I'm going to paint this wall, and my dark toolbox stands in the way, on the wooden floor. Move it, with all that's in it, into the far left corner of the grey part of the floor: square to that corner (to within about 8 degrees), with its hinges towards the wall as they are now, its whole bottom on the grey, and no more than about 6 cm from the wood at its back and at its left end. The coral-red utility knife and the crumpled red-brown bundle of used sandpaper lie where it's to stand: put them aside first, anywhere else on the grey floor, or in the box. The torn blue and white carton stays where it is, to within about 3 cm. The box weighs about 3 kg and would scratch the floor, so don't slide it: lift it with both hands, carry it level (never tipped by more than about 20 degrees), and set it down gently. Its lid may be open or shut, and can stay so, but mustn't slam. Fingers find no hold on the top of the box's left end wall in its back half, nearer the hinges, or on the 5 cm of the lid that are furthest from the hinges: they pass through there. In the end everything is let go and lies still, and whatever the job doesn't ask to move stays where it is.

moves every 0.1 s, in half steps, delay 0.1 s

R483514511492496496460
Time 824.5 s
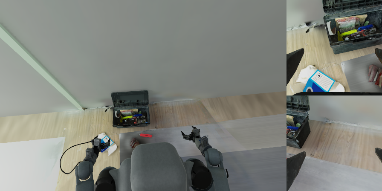C560 R582772325472558576594499535102e596724178 L416773311513559579599501483102e431726164

R465528520486494493460
R446530531484490493465
R440536531480488491484e637474598
R444530533482488491495e679420626
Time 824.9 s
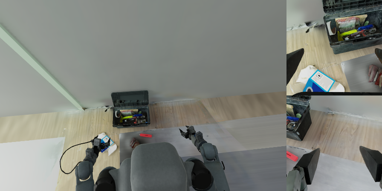C560 R576778330473568569592498538061e607726189 L416773311513559579599501483102e431726164

R443544515479486489500
R445552513477488489500
R449546515481488489500e590440673
R453544517481488489500
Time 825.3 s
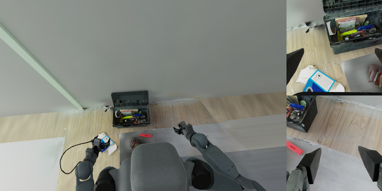C560 R564786334473579556589498545059e636712219 L416773311513559579599501483102e431726164

R449546515479488489500
R455540519483490489500e511482655
R453542517483486487500e497482652
R449548517483484487500e485480659
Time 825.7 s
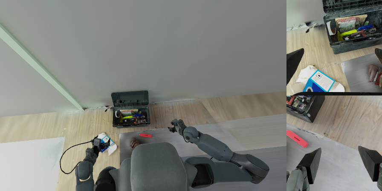C560 R554794336474586543586500551059e643707249 L416773311513559579599501483102e431726164

R453546517485484485500e479474653
R449552517487474485500e469474653
R445558517491466483500e459472650
R463546514495472486500e466474612
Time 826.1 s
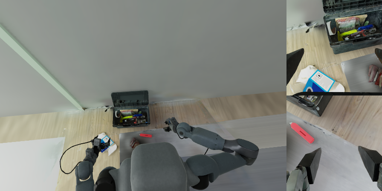C560 R544802337474591533580501561059e640705270 L416773311513559579599501483102e431726164

R465542510497472488500e465480592
R458544506496470492500
R466534502498478494500
R468534500498480494500
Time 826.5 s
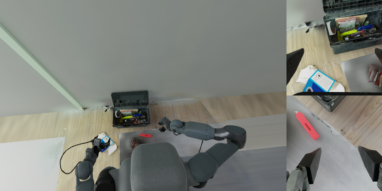C560 R535810338474593525565498576059e632703290 L416773311513559579599501483102e431726164

R456542494496474494500e450494573
R464534496496478494500e454488564
R468536496498480492500
R458544494496474492500
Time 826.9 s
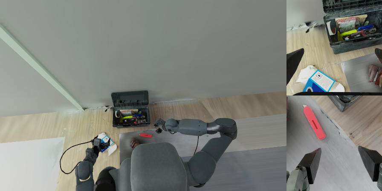C560 R526817337475595519552497585059e623702302 L416773311513559579599501483102e431726164

R463536490496478496500e445494555
R466536494498480494500e441488555
R461542490496476492500
R463536490496478494500
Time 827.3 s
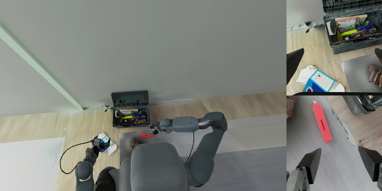C560 R517825334475596512537498593059e612703313 L416773311513559579599501483102e431726164

R474532497498482494500
R476528497498484496500e437482543
R476524495498486496500e435472542
R488520501500488494500
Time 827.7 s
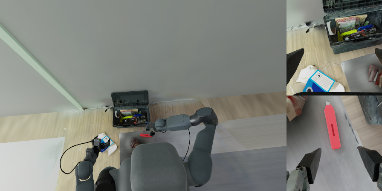C560 R510831331477597507524499597059e600703321 L416773311513559579599501483102e431726164

R488516499500490496500
R492510500e463476522
R494508500498496500500e459470524
R498508504500494498500
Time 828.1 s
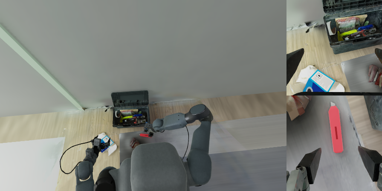C560 R507834330478597504518500598059e591699326 L416773311513559579599501483102e431726164

R496510504
R492510498500494498500e457478518
R490510497498494498500e449472521
R496506504500494496500
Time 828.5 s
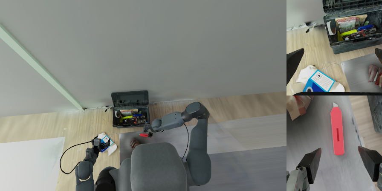C560 R505836330478598503515500599059e585696328 L416773311513559579599501483102e431726164

R502504506
hold
hold
hold
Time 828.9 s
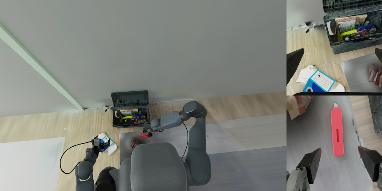C560 R505836330480598503513500599059e581696330 L416773311513559579599501483102e431726164

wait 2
R494526502
R488554501
R486572495
R488574495500498500500
R490560497
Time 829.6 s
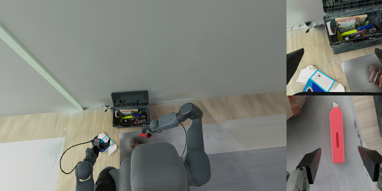C560 R502846331479598503513499599059e576702330 L416773311513559579599501483102e431726164

R494552500
R492544500
R494540498
R494532498
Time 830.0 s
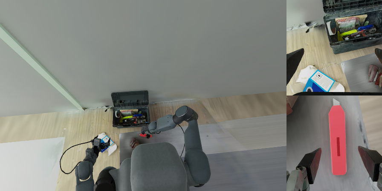C560 R501856331480598503512499599059e571710328 L416773311513559579599501483102e431726164

R496526500
R496520500
R498518498e505522490
R498516498e507522490
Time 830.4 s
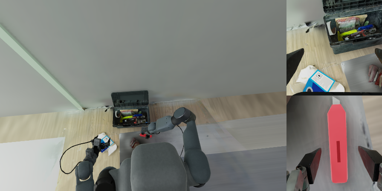C560 R500861331480598503512499599059e569714327 L416773311513559579599501483102e431726164

R496514496
R498514500
R496514498
R494508498
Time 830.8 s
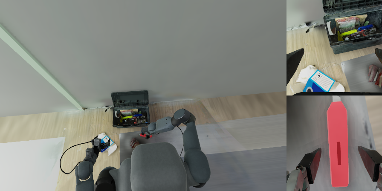C560 R500863331480598503512499599059e569716326 L416773311513559579599501483102e431726164

R496504498
hold
hold
R498500496
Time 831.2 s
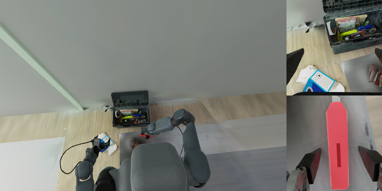C560 R500864331480598503512499599059e569717326 L416773311513559579599501483102e431726164

R498500496
hold
R498500498500500500460
R498500498500500500460
R500500498500500500460
R500500498498500500471
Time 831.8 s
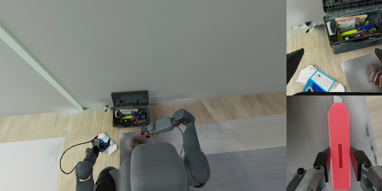C560 R499864331480598503512499599029e569717326 L416773311513559579599501483102e431726164

R500500498498500500471
R502500502500500500471
R504480500
R504460496
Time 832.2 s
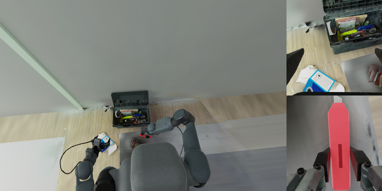C560 R499864330480598503512500599029e570716326 L416773311513559579599501483102e431726164

R515440489
R523430483
R525442481
R517456485
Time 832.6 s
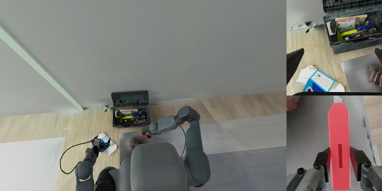C560 R503853328480598503512499599029e576709328 L416773311513559579599501483102e431726164

R509476490
R504492498
R502498500
hold
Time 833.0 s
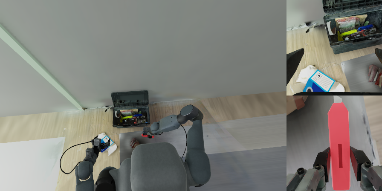C560 R505849327479598503512500599029e580706328 L416773311513559579599501483102e431726164

hold
R526498497500508500490
R550500493500516500490
R567500488500520500490
R569500484498520500490
R569502482498518500490e549488485
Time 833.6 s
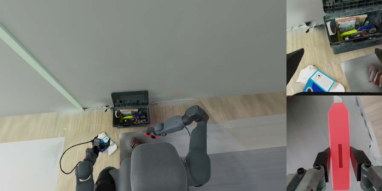C560 R515848327480598506523499597029e588705325 L416773311513559579599501483102e431726164

R569502484498518500490e549486483
R571500486498520500490
R571498490500522500490
R571498488500520500490
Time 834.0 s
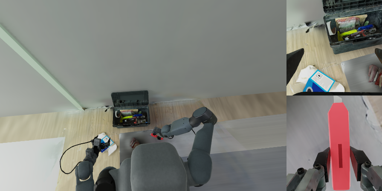C560 R530849324481598508537499593029e600703321 L416773311513559579599501483102e431726164

R571500484500520500490
R571500486500520500490
R571500486498520502490
R571502486498522500490e561498449
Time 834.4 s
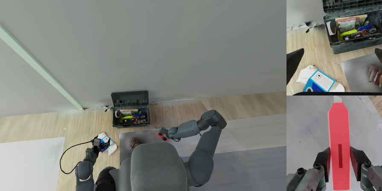C560 R544848322482598511550499587029e611701314 L416773311513559579599501483102e431726164

R573500488500522500490e561498445
R567500486500520502490
R569500488500520500490
R571500486498520500490
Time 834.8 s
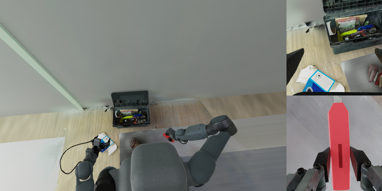C560 R559848321484598514563499578029e622699304 L416773311513559579599501483102e431726164

R571504486498522500490
R573506490500522500490e543498442
R569508492500520500490e539502442
R559522491500518500490
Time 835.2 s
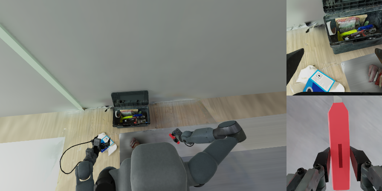C560 R574849318486598516574500567029e630698295 L416773311513559579599501483102e431726164

R544532496500514500490
R530526496500508500490
R518528499
R508532500
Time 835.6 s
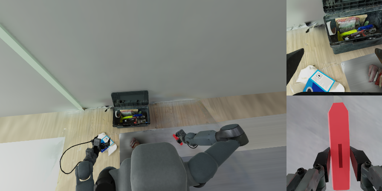C560 R582854317487598517579500561029e632700291 L416773311513559579599501483102e431726164

R508532500
R506524500
R504520500
R500518500
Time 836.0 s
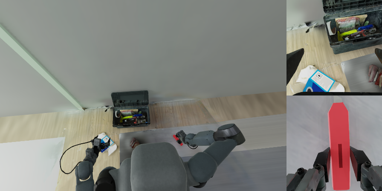C560 R583859317487598517579500561029e630703293 L416773311513559579599501483102e431726164

R500516502
R500516502
R500516502
R500514500e498516496
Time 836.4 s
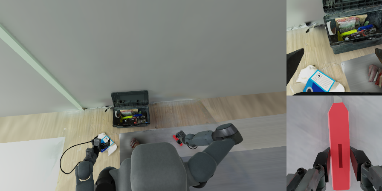C560 R583862317487598517579500561029e629706294 L416773311513559579599501483102e431726164

R500512500e500512494
R500506502
hold
hold
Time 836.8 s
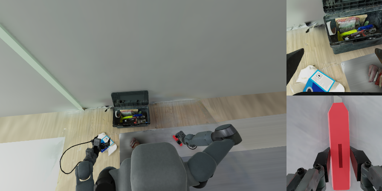C560 R583864317487598517579500561029e628707293 L416773311513559579599501483102e431726164

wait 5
R500500500500500500540
R500498498500500500540
R500474498500500500540
R500450500500500500540
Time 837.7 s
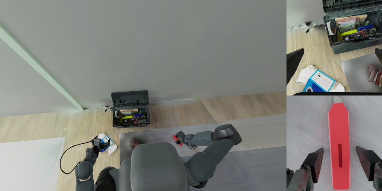C560 R583863317487598517579500561059e629706293 L416773311513559579599501483102e431726164

R480426501500500500535
R460412498500500500524
R432438494500498502511e515484479
R422470494e498514498
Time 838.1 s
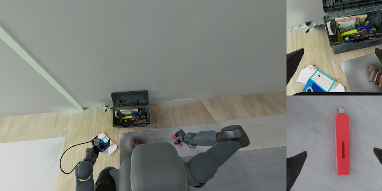C560 R579850317489598516579499561100e633700289 L416773311513559579599501483102e431726164

R418486489
R421488487
R421490487500496502500
R423490488
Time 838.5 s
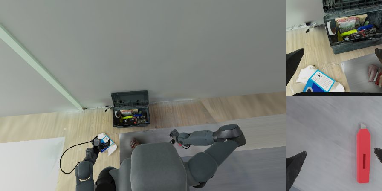C560 R564847316488598517579499562100e631703292 L416773311513559579599501483102e431726164

R423490486e479532517
R423490488e477536515
R421490485500498502500
R423490488
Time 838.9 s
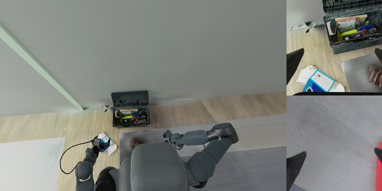C560 R549845314488598517578499563100e625710296 L416773311513559579599501483102e431726164

R423490486
R425490488498496502500
R425490488
R426492492
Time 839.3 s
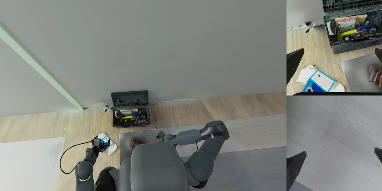C560 R534843312487598516577499564100e617716302 L416773311513559579599501483102e431726164

R424492490e457540516
R426492490500498500500e455538513
R428492490
R428492492
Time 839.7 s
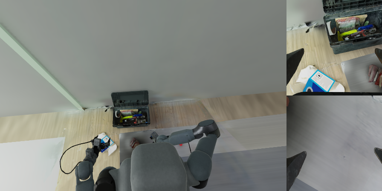C560 R519842310487598516576500565100e608723307 L416773311513559579599501483102e431726164

R428494494500498500500
R428494492
R430492492
R430492492500498500500
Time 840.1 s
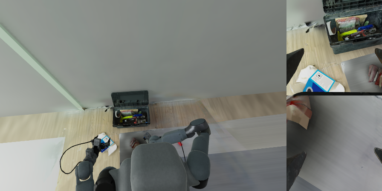C560 R504840308487598516575500566100e596729311 L416773311513559579599501483102e431726164

R428492494
R430494494
R436494494500498500500
R446496495
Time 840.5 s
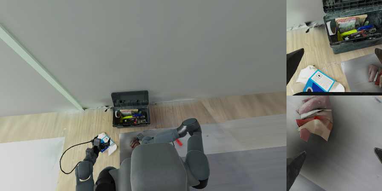C560 R489838306486598515574500567100e584734313 L416773311513559579599501483102e431726164

R458496498
R466498496
R474498499
R486500499
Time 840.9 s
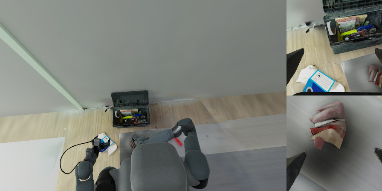C560 R480837306486598515574500568100e575736314 L416773311513559579599501483102e431726164

R490500499
R488500497
R486498497
R490500499500498500500
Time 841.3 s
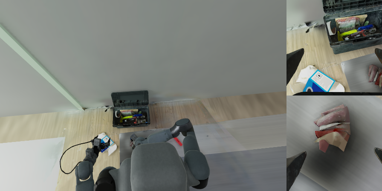C560 R477837305486598515574500568100e572737314 L416773311513559579599501483102e431726164

R490500499
R488500499
R490500499
hold
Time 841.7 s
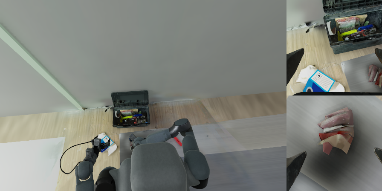C560 R475837305486598515573500568100e570737314 L416773311513559579599501483102e431726164

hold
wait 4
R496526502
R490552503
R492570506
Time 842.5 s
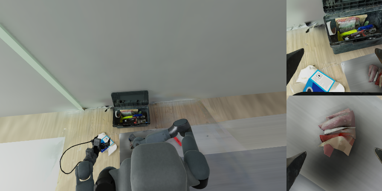C560 R473840305485598515573500568100e569738313 L416773311513559579599501483102e431726164

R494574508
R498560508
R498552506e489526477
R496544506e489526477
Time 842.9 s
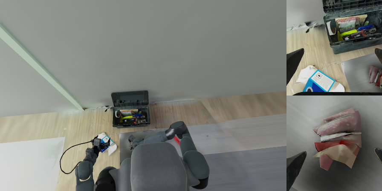C560 R472853307486598515573500568100e564742310 L416773311513559579599501483102e431726164

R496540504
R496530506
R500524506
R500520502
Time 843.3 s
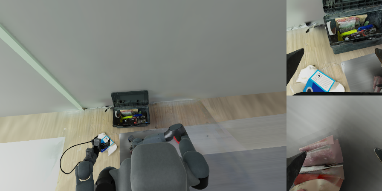C560 R470860308486598515573500568100e562746307 L416773311513559579599501483102e431726164

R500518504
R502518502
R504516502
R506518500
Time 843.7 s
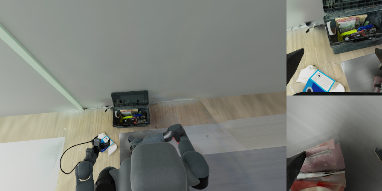C560 R469862308485598515573500568101e561746306 L416773311513559579599501483102e431726164

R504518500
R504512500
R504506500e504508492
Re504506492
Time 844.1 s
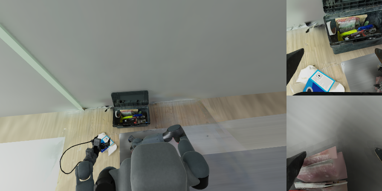C560 R470865308486598515573500568101e560747306 L416773311513559579599501483102e431726164

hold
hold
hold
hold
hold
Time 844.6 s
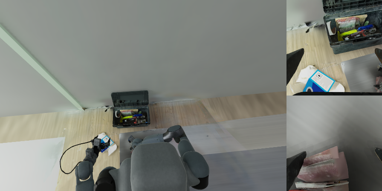C560 R470865308486598515573500568101e560748305 L416773311513559579599501483102e431726164

hold
hold
R500472500
R500446500
R497428474496500500500
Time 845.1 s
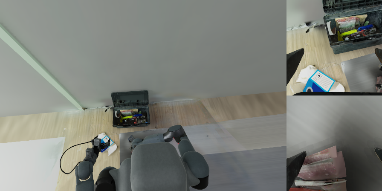C560 R471862308487598515573499568101e561747305 L416773311513559579599501483102e431726164

R499424446494498498500
R502458426490498495500
R502490424488498493500
R506508432490498493500
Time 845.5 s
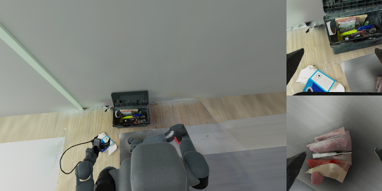C560 R473852299491599511574499568101e564746306 L416773311513559579599501483102e431726164

R498522456494498498500
R497536478
R498538492
R498530494
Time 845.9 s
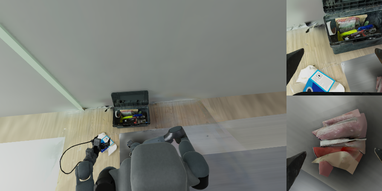C560 R473857292493599508573500568101e562749303 L416773311513559579599501483102e431726164

R498524496
R496518498
R496516498
R496514498
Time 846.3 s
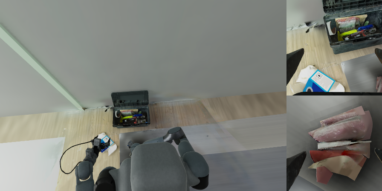C560 R473862292493599508573500568101e560750302 L416773311513559579599501483102e431726164

R498514498
R496512498
R496512496
R496508496
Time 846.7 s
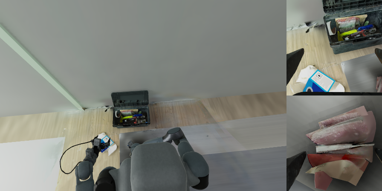C560 R473864292493599508573500568101e560751301 L416773311513559579599501483102e431726164

R498504496
R496500496
R494500496
R496500496
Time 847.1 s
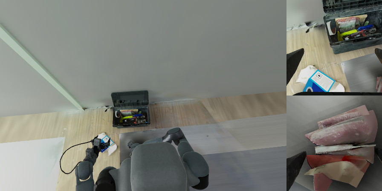C560 R473865292493599508573500568101e559751301 L416773311513559579599501483102e431726164

hold
hold
hold
R498498498500500500460
R498498500500500500460
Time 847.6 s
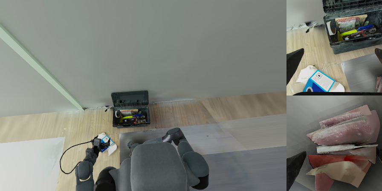C560 R473865292493599508573500568097e559751301 L416773311513559579599501483102e431726164

R498500500500500500460
R498500500500500500460
R500500500500500500460
R502500500500500500460
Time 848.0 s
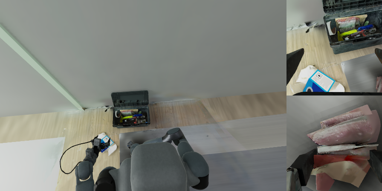C560 R473865292493599508573500568072e559751301 L416773311513559579599501483102e431726164

R502500500500500500460
R502480500
R504460500
R512438507
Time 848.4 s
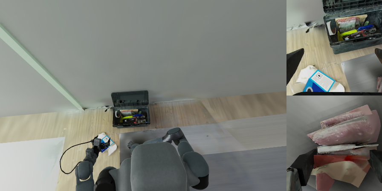C560 R473863291493599508573500568072e560751302 L416773311513559579599501483102e431726164

R519428511
R519442511
R514456507
R510476505
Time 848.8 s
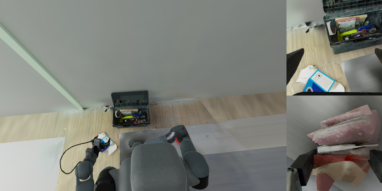C560 R477852293493599508573500568072e566747305 L416773311513559579599501483102e431726164

R502490504
R500496502
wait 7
R524500507500506500490
R547500515500510500490
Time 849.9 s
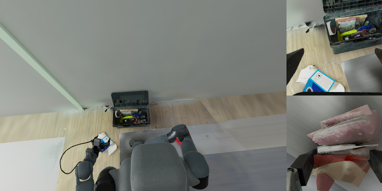C560 R479849293493599508573500568072e569746306 L416773311513559579599501483102e431726164

R565502518500512500490
R565498518500512500490
R561498517500512500490
R559498517502514502490
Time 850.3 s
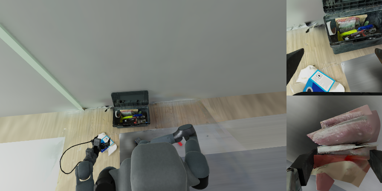C560 R492850297494600508579500561072e580744305 L416773311513559579599501483102e431726164

R565498518502514502490
R565498516500512500490
R563498518500512500490
R565498520500514500490
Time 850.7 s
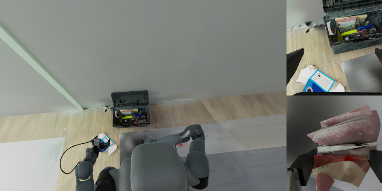C560 R506850300495599509585499553072e593740303 L416773311513559579599501483102e431726164

R567500520500514500490
R563498520500514502490
R565498520500514502490
R567498522502514500490e556482467
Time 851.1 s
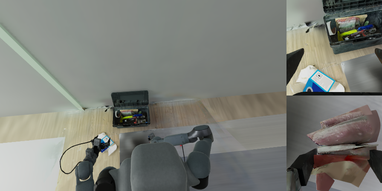C560 R519850304496600509590500544072e604735300 L416773311513559579599501483102e431726164

R565498522502514500490e552484463
R565500514498514500490
R565502514500512500490
R565504516500514500490
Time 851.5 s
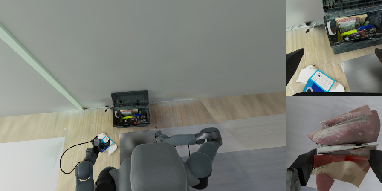C560 R534849309497599510594500535072e615730294 L416773311513559579599501483102e431726164

R567504518500514500490
R565506518500514500490e538482466
R557522517500512500490e526494467
R545536511500510500490
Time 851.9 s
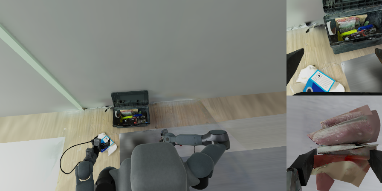C560 R546850312497599510597500526072e622726289 L416773311513559579599501483102e431726164

R532530506500506498490
R520530503
R510534503
R508536498
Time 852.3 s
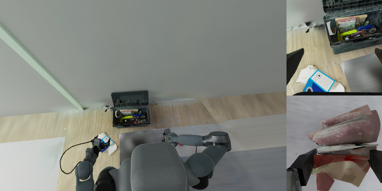C560 R551856314498599511597500523072e623726287 L416773311513559579599501483102e431726164

R506528496
R504522496
R502520498
R502520496
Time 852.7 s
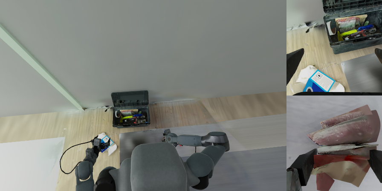C560 R552861314498599511597500522072e622728287 L416773311513559579599501483102e431726164

R500518496
R500518496
R500518498
R502514496
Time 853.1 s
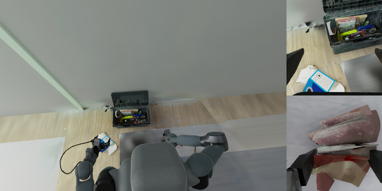C560 R552863314498599511597500522072e621730287 L416773311513559579599501483102e431726164

R500508496e501508490
R500504496e501506490
R500504498
hold
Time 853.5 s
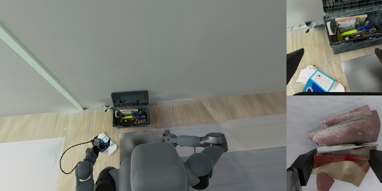C560 R552864314498599510597500523072e620731286 L416773311513559579599501483102e431726164

R502504498
hold
hold
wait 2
R500498500500500500520 L499508510498498500460
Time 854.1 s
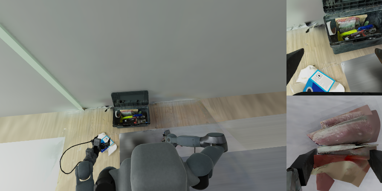C560 R552865314498599510597499523072e620731286 L416773311513559579599501483102e430726164

R500498500500500500520 L499518520494498498460
R500472500500500500517 L498526534490498495460e442518533
R500446500500500500506 L496532542490496495478e427518544
R491430514 L498534540490498497490
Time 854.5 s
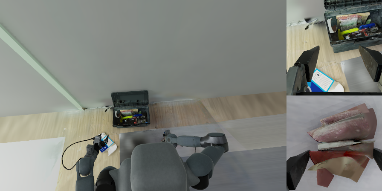C560 R553862313499599510597499523090e621730286 L415776316513563577599498485057e424729169

R483426521502502504500 L500534536488498497500
R481426525504502504500e519478491 L498530538490496497500
R474438537506502502500e508490496 L498528538492498496500e407474545
R463450546508504504500 L498534532490498497500
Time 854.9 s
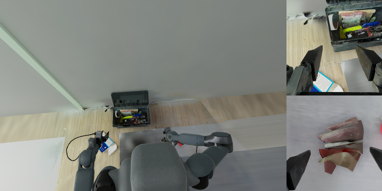C560 R551848317498599512598499521090e625725285 L415783323512568572599494488051e411731178

R461456552508504506500 L494534530488498499500
R476470535506502504500 L501520520492500498500e440470539
R476470537506502502500 L497522522494498500500
R467464544506502502500 L497530526490496497500
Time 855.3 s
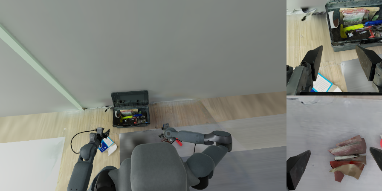C560 R546841325496599516598501519090e624724287 L414788329512572568599492490051e396726188

R459456560508504504500 L498530534490498495500e444484561
R474470539506502504500 L495520522
R476474539506502502500 L495522520494498500500
R471470546506504502500 L496528528490496497500e463488556
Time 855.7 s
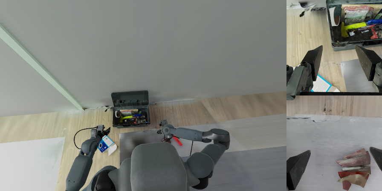C560 R540835334495598520598502517090e622725290 L414793334513576564599489492051e388725197

R462460562508504504500 L496528536490496497500e454482568
R480474543506504502500 L493520522494498502500
R480478543506504502500 L497520522494498500500
R473476551506504502500 L496526530492498498500e473488557
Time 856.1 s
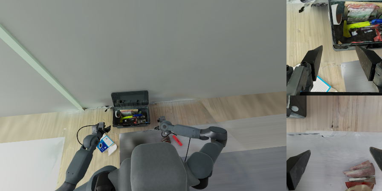C560 R534830342493597524599503515090e619725294 L414797339513579560599488495051e382723207

R466468564510504505500 L494528538492498498500e468482566
R480478543506502502500 L491520522494498500500
R480482543504504502500 L495522520492498498500
R473478555506504502500 L494526528490496497500e489502551
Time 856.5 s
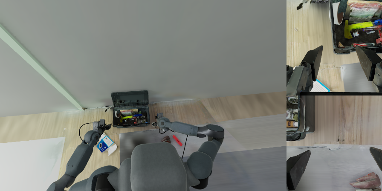C560 R528825351492596528599505513090e615726298 L413802345513582556599485497051e378722217

R466472568510504503500 L494528538492496498500e484496563
R481482545506504502500 L493518524
R481486545506504502500 L493520522494498500500
R475484557506504502500 L494526528490496497500e493498554
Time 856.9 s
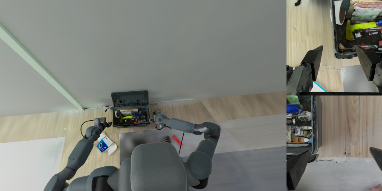C560 R523822361491594532599506511090e610727302 L413806350514584552599484500051e377723226

R464478568508504504500 L494526536490496497500e490490564
R481484547506504502500e479508511 L491516524494498502500
R484488541504504502500e479508509 L493514520496498500500
R480490541504504502500 L497516518496498498500e498496532
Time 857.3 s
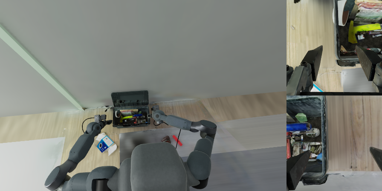C560 R518818372490592537599508509090e605728305 L412810355514587548598483503051e376723235

R480486543506502502500 L497516518496498498500e496492532
R484486539 L493512514496498500500
R488490531504502500500 L495510510
R493492520 L500506506e493484520
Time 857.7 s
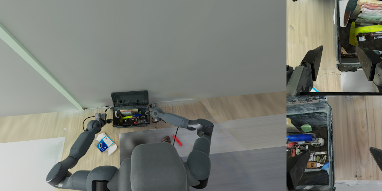C560 R514817379489591539599508508090e601729308 L412813358514588545598481505051e376722240

R495494516 L500506504496500500500e489476521
R493494518502502502500 L494504506
R491492518 L496504508
R495494514 L498506504
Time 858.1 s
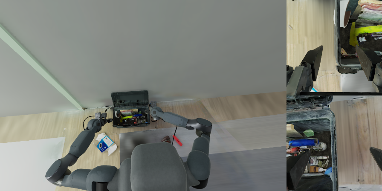C560 R512816382489591540599509507090e599729309 L412814359515589544598481505051e375720243

R495492514 L500506504e491478520
R493494514502502500500 L498504504498498500500e489470523
R493494514 L494504504
R495496510 L496502504
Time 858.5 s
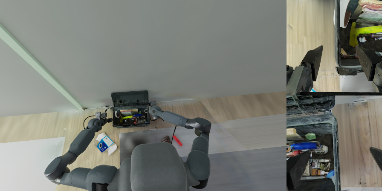C560 R511815384489591541599509506090e598729310 L412815360515589543598481506051e374717246

R500496508
R500496504e502490506 Le498490508
R502496504e504490506 Le498490508
R502498504
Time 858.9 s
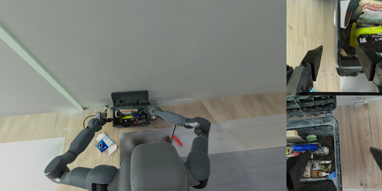C560 R510815385489590541599509506090e597728311 L412815360514589543598481506051e373716247

hold
hold
hold
hold
hold
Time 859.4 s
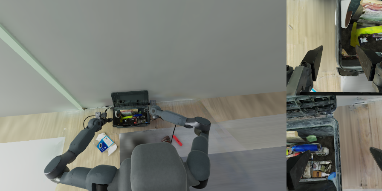C560 R511815385489590542599509506090e597728311 L411815360514589543598481506051e373716247

hold
R496518508500500500460 L505520510500500500495
R489538517500500500460 L511540519500500500495
R487552521500500500465 L517554523
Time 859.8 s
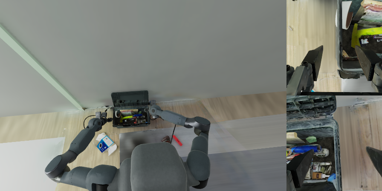C560 R510817387489590542599509506071e596728311 L412818362514589544598482506048e374717249

R489560521500500500484 L513556525e518522539
R493558522500502498495 L509554527e516516541
R495554518 L505548522
R497534510 L503530514
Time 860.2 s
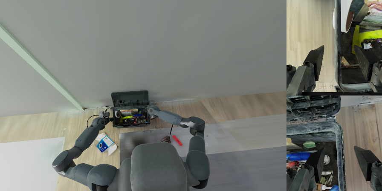C560 R507827391489590542599510506047e589731312 L415828367514589543598481506047e378723255

R500530508 L501526510
R495528512 L503526514e509500527
R496530508 L505526512e508498529
R500524506 L501520510
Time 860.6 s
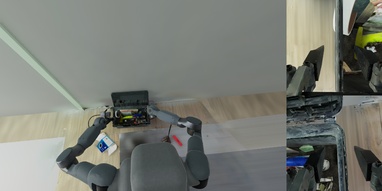C560 R507833394489590542599509506047e585733313 L415834369514589543598481506047e380725259

R498520504 L504516508
R496516504 L504514506
R496516502 L504512506
R496514502 L504512506e503492520
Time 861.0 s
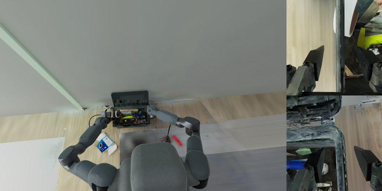C560 R507836396489590542599509505047e582734313 L415837371514589543598481506047e382726262

R496514500 L506512506e501490522
R496514500 L502512504
R496512498 L502508504
R496508498 L504504502
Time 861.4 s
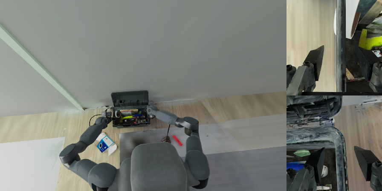C560 R507838397489590542599509505047e581734313 L416839372514589543598481506047e382725265

R496504498 L502500502
R496502496
R496502496
R496502496
R496502496
R496500498
hold
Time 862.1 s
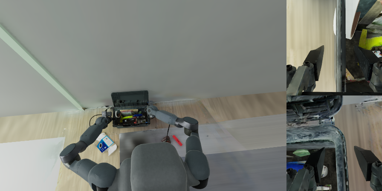C560 R507839397489590542599509505047e580735313 L416839372514589543598481506047e382725265

hold
hold
hold
R500500500500498500460 L500500500500500500460
R500500500500500500460 L500500500500500500460
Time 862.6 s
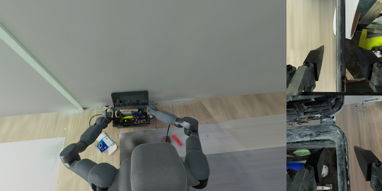C560 R506839396489590542599509506041e580735313 L416839372514589543598481506041e382725265

R502500500500500500464 L500500500500500500466
R500500502500500502484 L500500500500500500485
R498498500500500502490 L496500498500500500491
R498500500500500500490 L496500498500500500491
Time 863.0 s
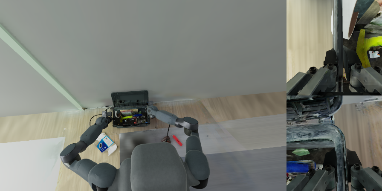C560 R507839396489590542599509506011e580735313 L417839372515589543598481506009e382725265

R498500500500500500490 L496502498498500500491
R498490500 L496492500
R498482500 L496482500
R498466500 L498468498
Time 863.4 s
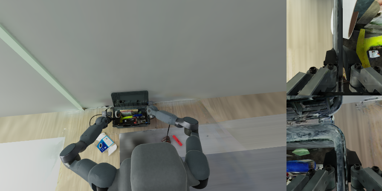C560 R507839395490591541599509506011e581735313 L417839371515589542598480506009e382725265

R500450506 L500454504
R499438512 L499442512
R499430520506500502490 L499436516508500500491e480464495
R497440522506500502490 L497446520508500500491e484464501
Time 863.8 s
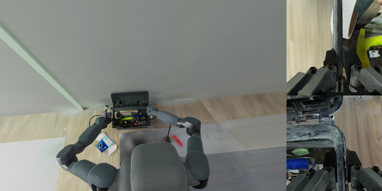C560 R507835391490591539599508506011e584733313 L417834368515590540598481506009e380722263

R499452520 L497458518506500500491
R499466518 L499472516
R499472520 L497480518
R499474522 L497480520
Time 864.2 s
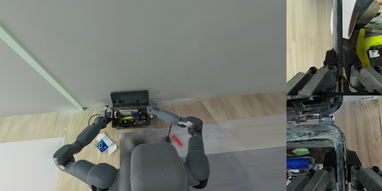C560 R507831391489591539599509506011e586732313 L417830367515590541598481506009e378718262

R499474522 L497480520
R497478520 L497482520
R497486514 L495484518
R499492510 L495488514
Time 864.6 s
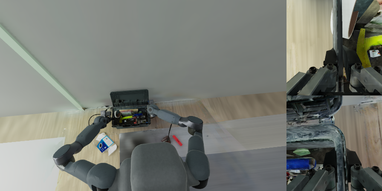C560 R507828393489591541599509507011e587731314 L417829368515590541598481506010e378717263

R500496504 L497492510
L498494506
L498494506
L500496504
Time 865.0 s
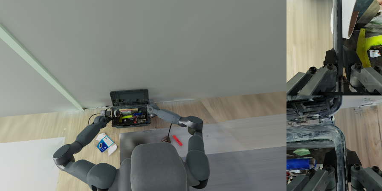C560 R507827394489590541599509506011e587731314 L417828369515589542598481506010e377717262

L500498504
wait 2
R502498496 L502496498
R502496492 L502492494
R509494474 L509492474
R514496459 L515494455
R520502437 L522500433498498500491
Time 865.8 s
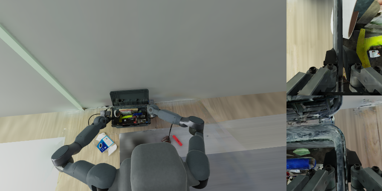C560 R508825392489590542599509506011e589731313 L418826367515589544598481506009e376716260

R522504427 L524504423
R520506437498498500490 L524504431
R518506437 L522506431
R522506431 L524506425
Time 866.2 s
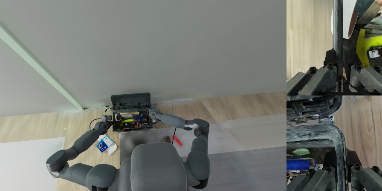C560 R511824380489590542599510507011e597731308 L422825356514589544598481507009e373712253

R522508429e538514460 L524510423
R522510427498496500490e536518458 L525512419496500500491
R520506427 L525510419
R520506431 L524508423
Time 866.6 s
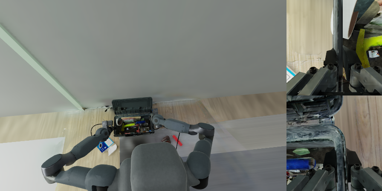C560 R516824368488590542599510508011e605733301 L426825343514589544598481507009e371708248

R518508429 L522510421496498500492
R522510425 L525512417
R520512427 L523514419
R520516427496496498490e526512457 L523518419
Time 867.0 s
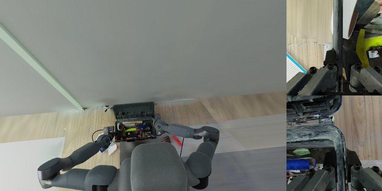C560 R519825356488590542599510508011e611733295 L430825330514589544598481509009e369705243

R522518425e527512453 L523520417
R520518431 L522520425
R518526433 L520526427
R517526439 L518528433496498500492e501510482
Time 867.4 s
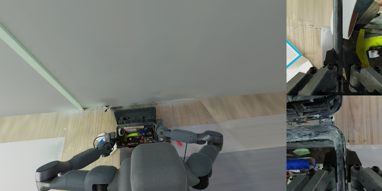C560 R523827345488590542599509509011e616734288 L434827318514589545598481509009e369703240

R513524451 L513524443e503510484
R510526459 L513528453
R510526471 L510528465
R507522474 L508524468
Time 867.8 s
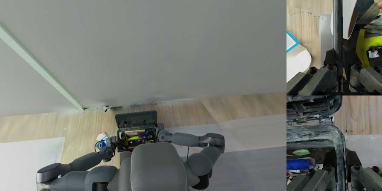C560 R525830338488590542599509510011e618734285 L436830311513589545598481510009e369705238

R505526474e503510482 L506528470
R505526482e501512482 L503528478
R503520486 L503522482
R501520488 L501520482
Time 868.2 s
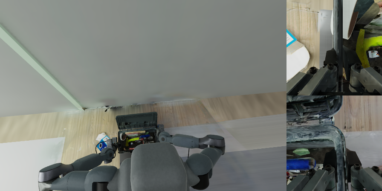C560 R526834336488590542599509510011e618736283 L437834309513589544598480510009e370707238

R501520490 L501522484
R503518488 L501518482
R503516486 L503518482
R503518486 L503520482
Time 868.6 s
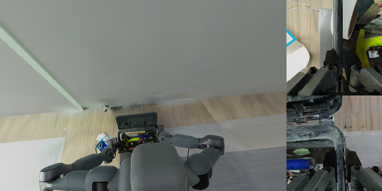C560 R526835336487590542599509510011e618737283 L437835309513589544598480510009e370708238

R503520486 L501522482
R501522486 L501522480
R503516486 L501518480
R503512486 L501512482
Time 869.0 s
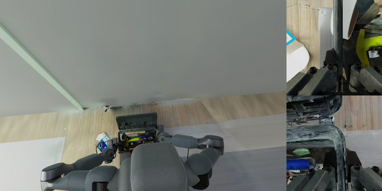C560 R526837336488590542599509510011e617737283 L437838309513589544598480510009e370710239

R503508488 L503510482
R503508488 L503510482
R503508488 L503510482
R503508488 L503510482
R501508490 L501508486
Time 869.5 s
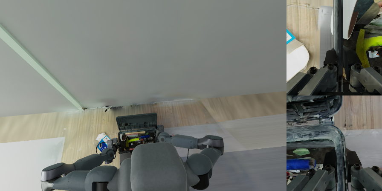C560 R526838336488590541599509510011e617737282 L437838308513589544598480510009e371710239

R500504494 L501504490
L500504494
L500502494
L500502496
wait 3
R500502498500498500529 L500502498500500500533
R500500498500498500529 L500502498500500500533
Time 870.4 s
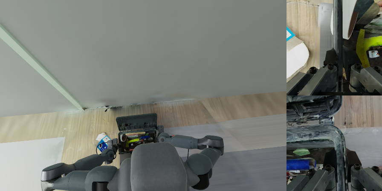C560 R526838335488590542599509510013e617737282 L437839307513589543598481510012e371710239

R502504494498498500524 L504500498500500500526
R501508488498498500508 L506500498500500498509
R501506490 L506500498
R500506492 L504500498
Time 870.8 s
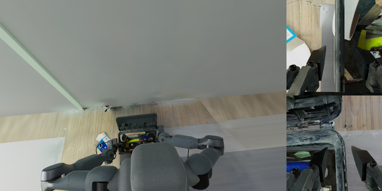C560 R526838336487590542599509510038e617737282 L437839308513589544598481510041e371710239

R500504496
R500502496
R505484490 L499482490
R507464482 L495464480
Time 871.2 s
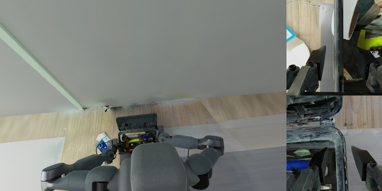C560 R526838335487590542599509510038e618737282 L437838307513589544598481510041e370709238

R508438472 L492440469
R508422466 L490424461
R524418469 L476422459
R538418472e550452461 L464426458
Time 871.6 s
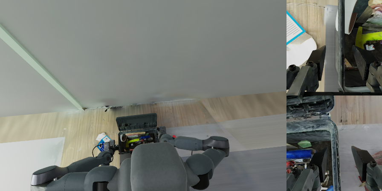C560 R530826329488590541599509510038e624731279 L433826301512589544598481511041e368696234

R547426477e551448457 L454434461
R543432476 L456438463
R531448482 L468454472
R521460487 L477468479
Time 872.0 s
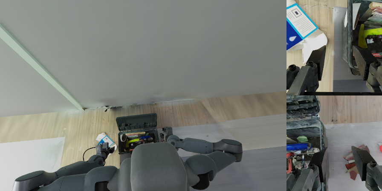C560 R540813324488590541599509510038e633721272 L423813294513589544598481510041e367676229

R506478494 L491484489
R500492500 L498494496
R496496502 L504498498
R498496502
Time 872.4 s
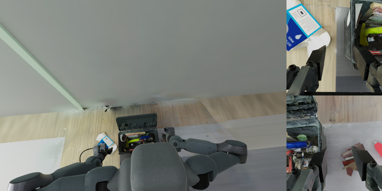C560 R542810323488590541599509510038e636717270 L421810292513589544598481510041e368670227

R498498502
R498498502
hold
hold
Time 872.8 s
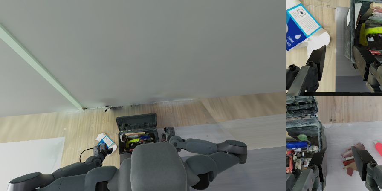C560 R542809322487590541599509511038e636717270 L421810292513589544598481510041e368670227

hold
hold
hold
hold
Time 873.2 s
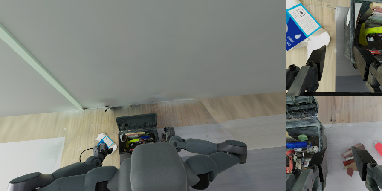C560 R542809323487590541599509511039e636717270 L421810292513589544598481510041e368670227

hold
hold
hold
hold
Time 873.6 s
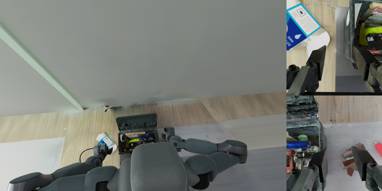C560 R542809323487590541599509511039e636717270 L421810292513589544598481510041e368670227

done
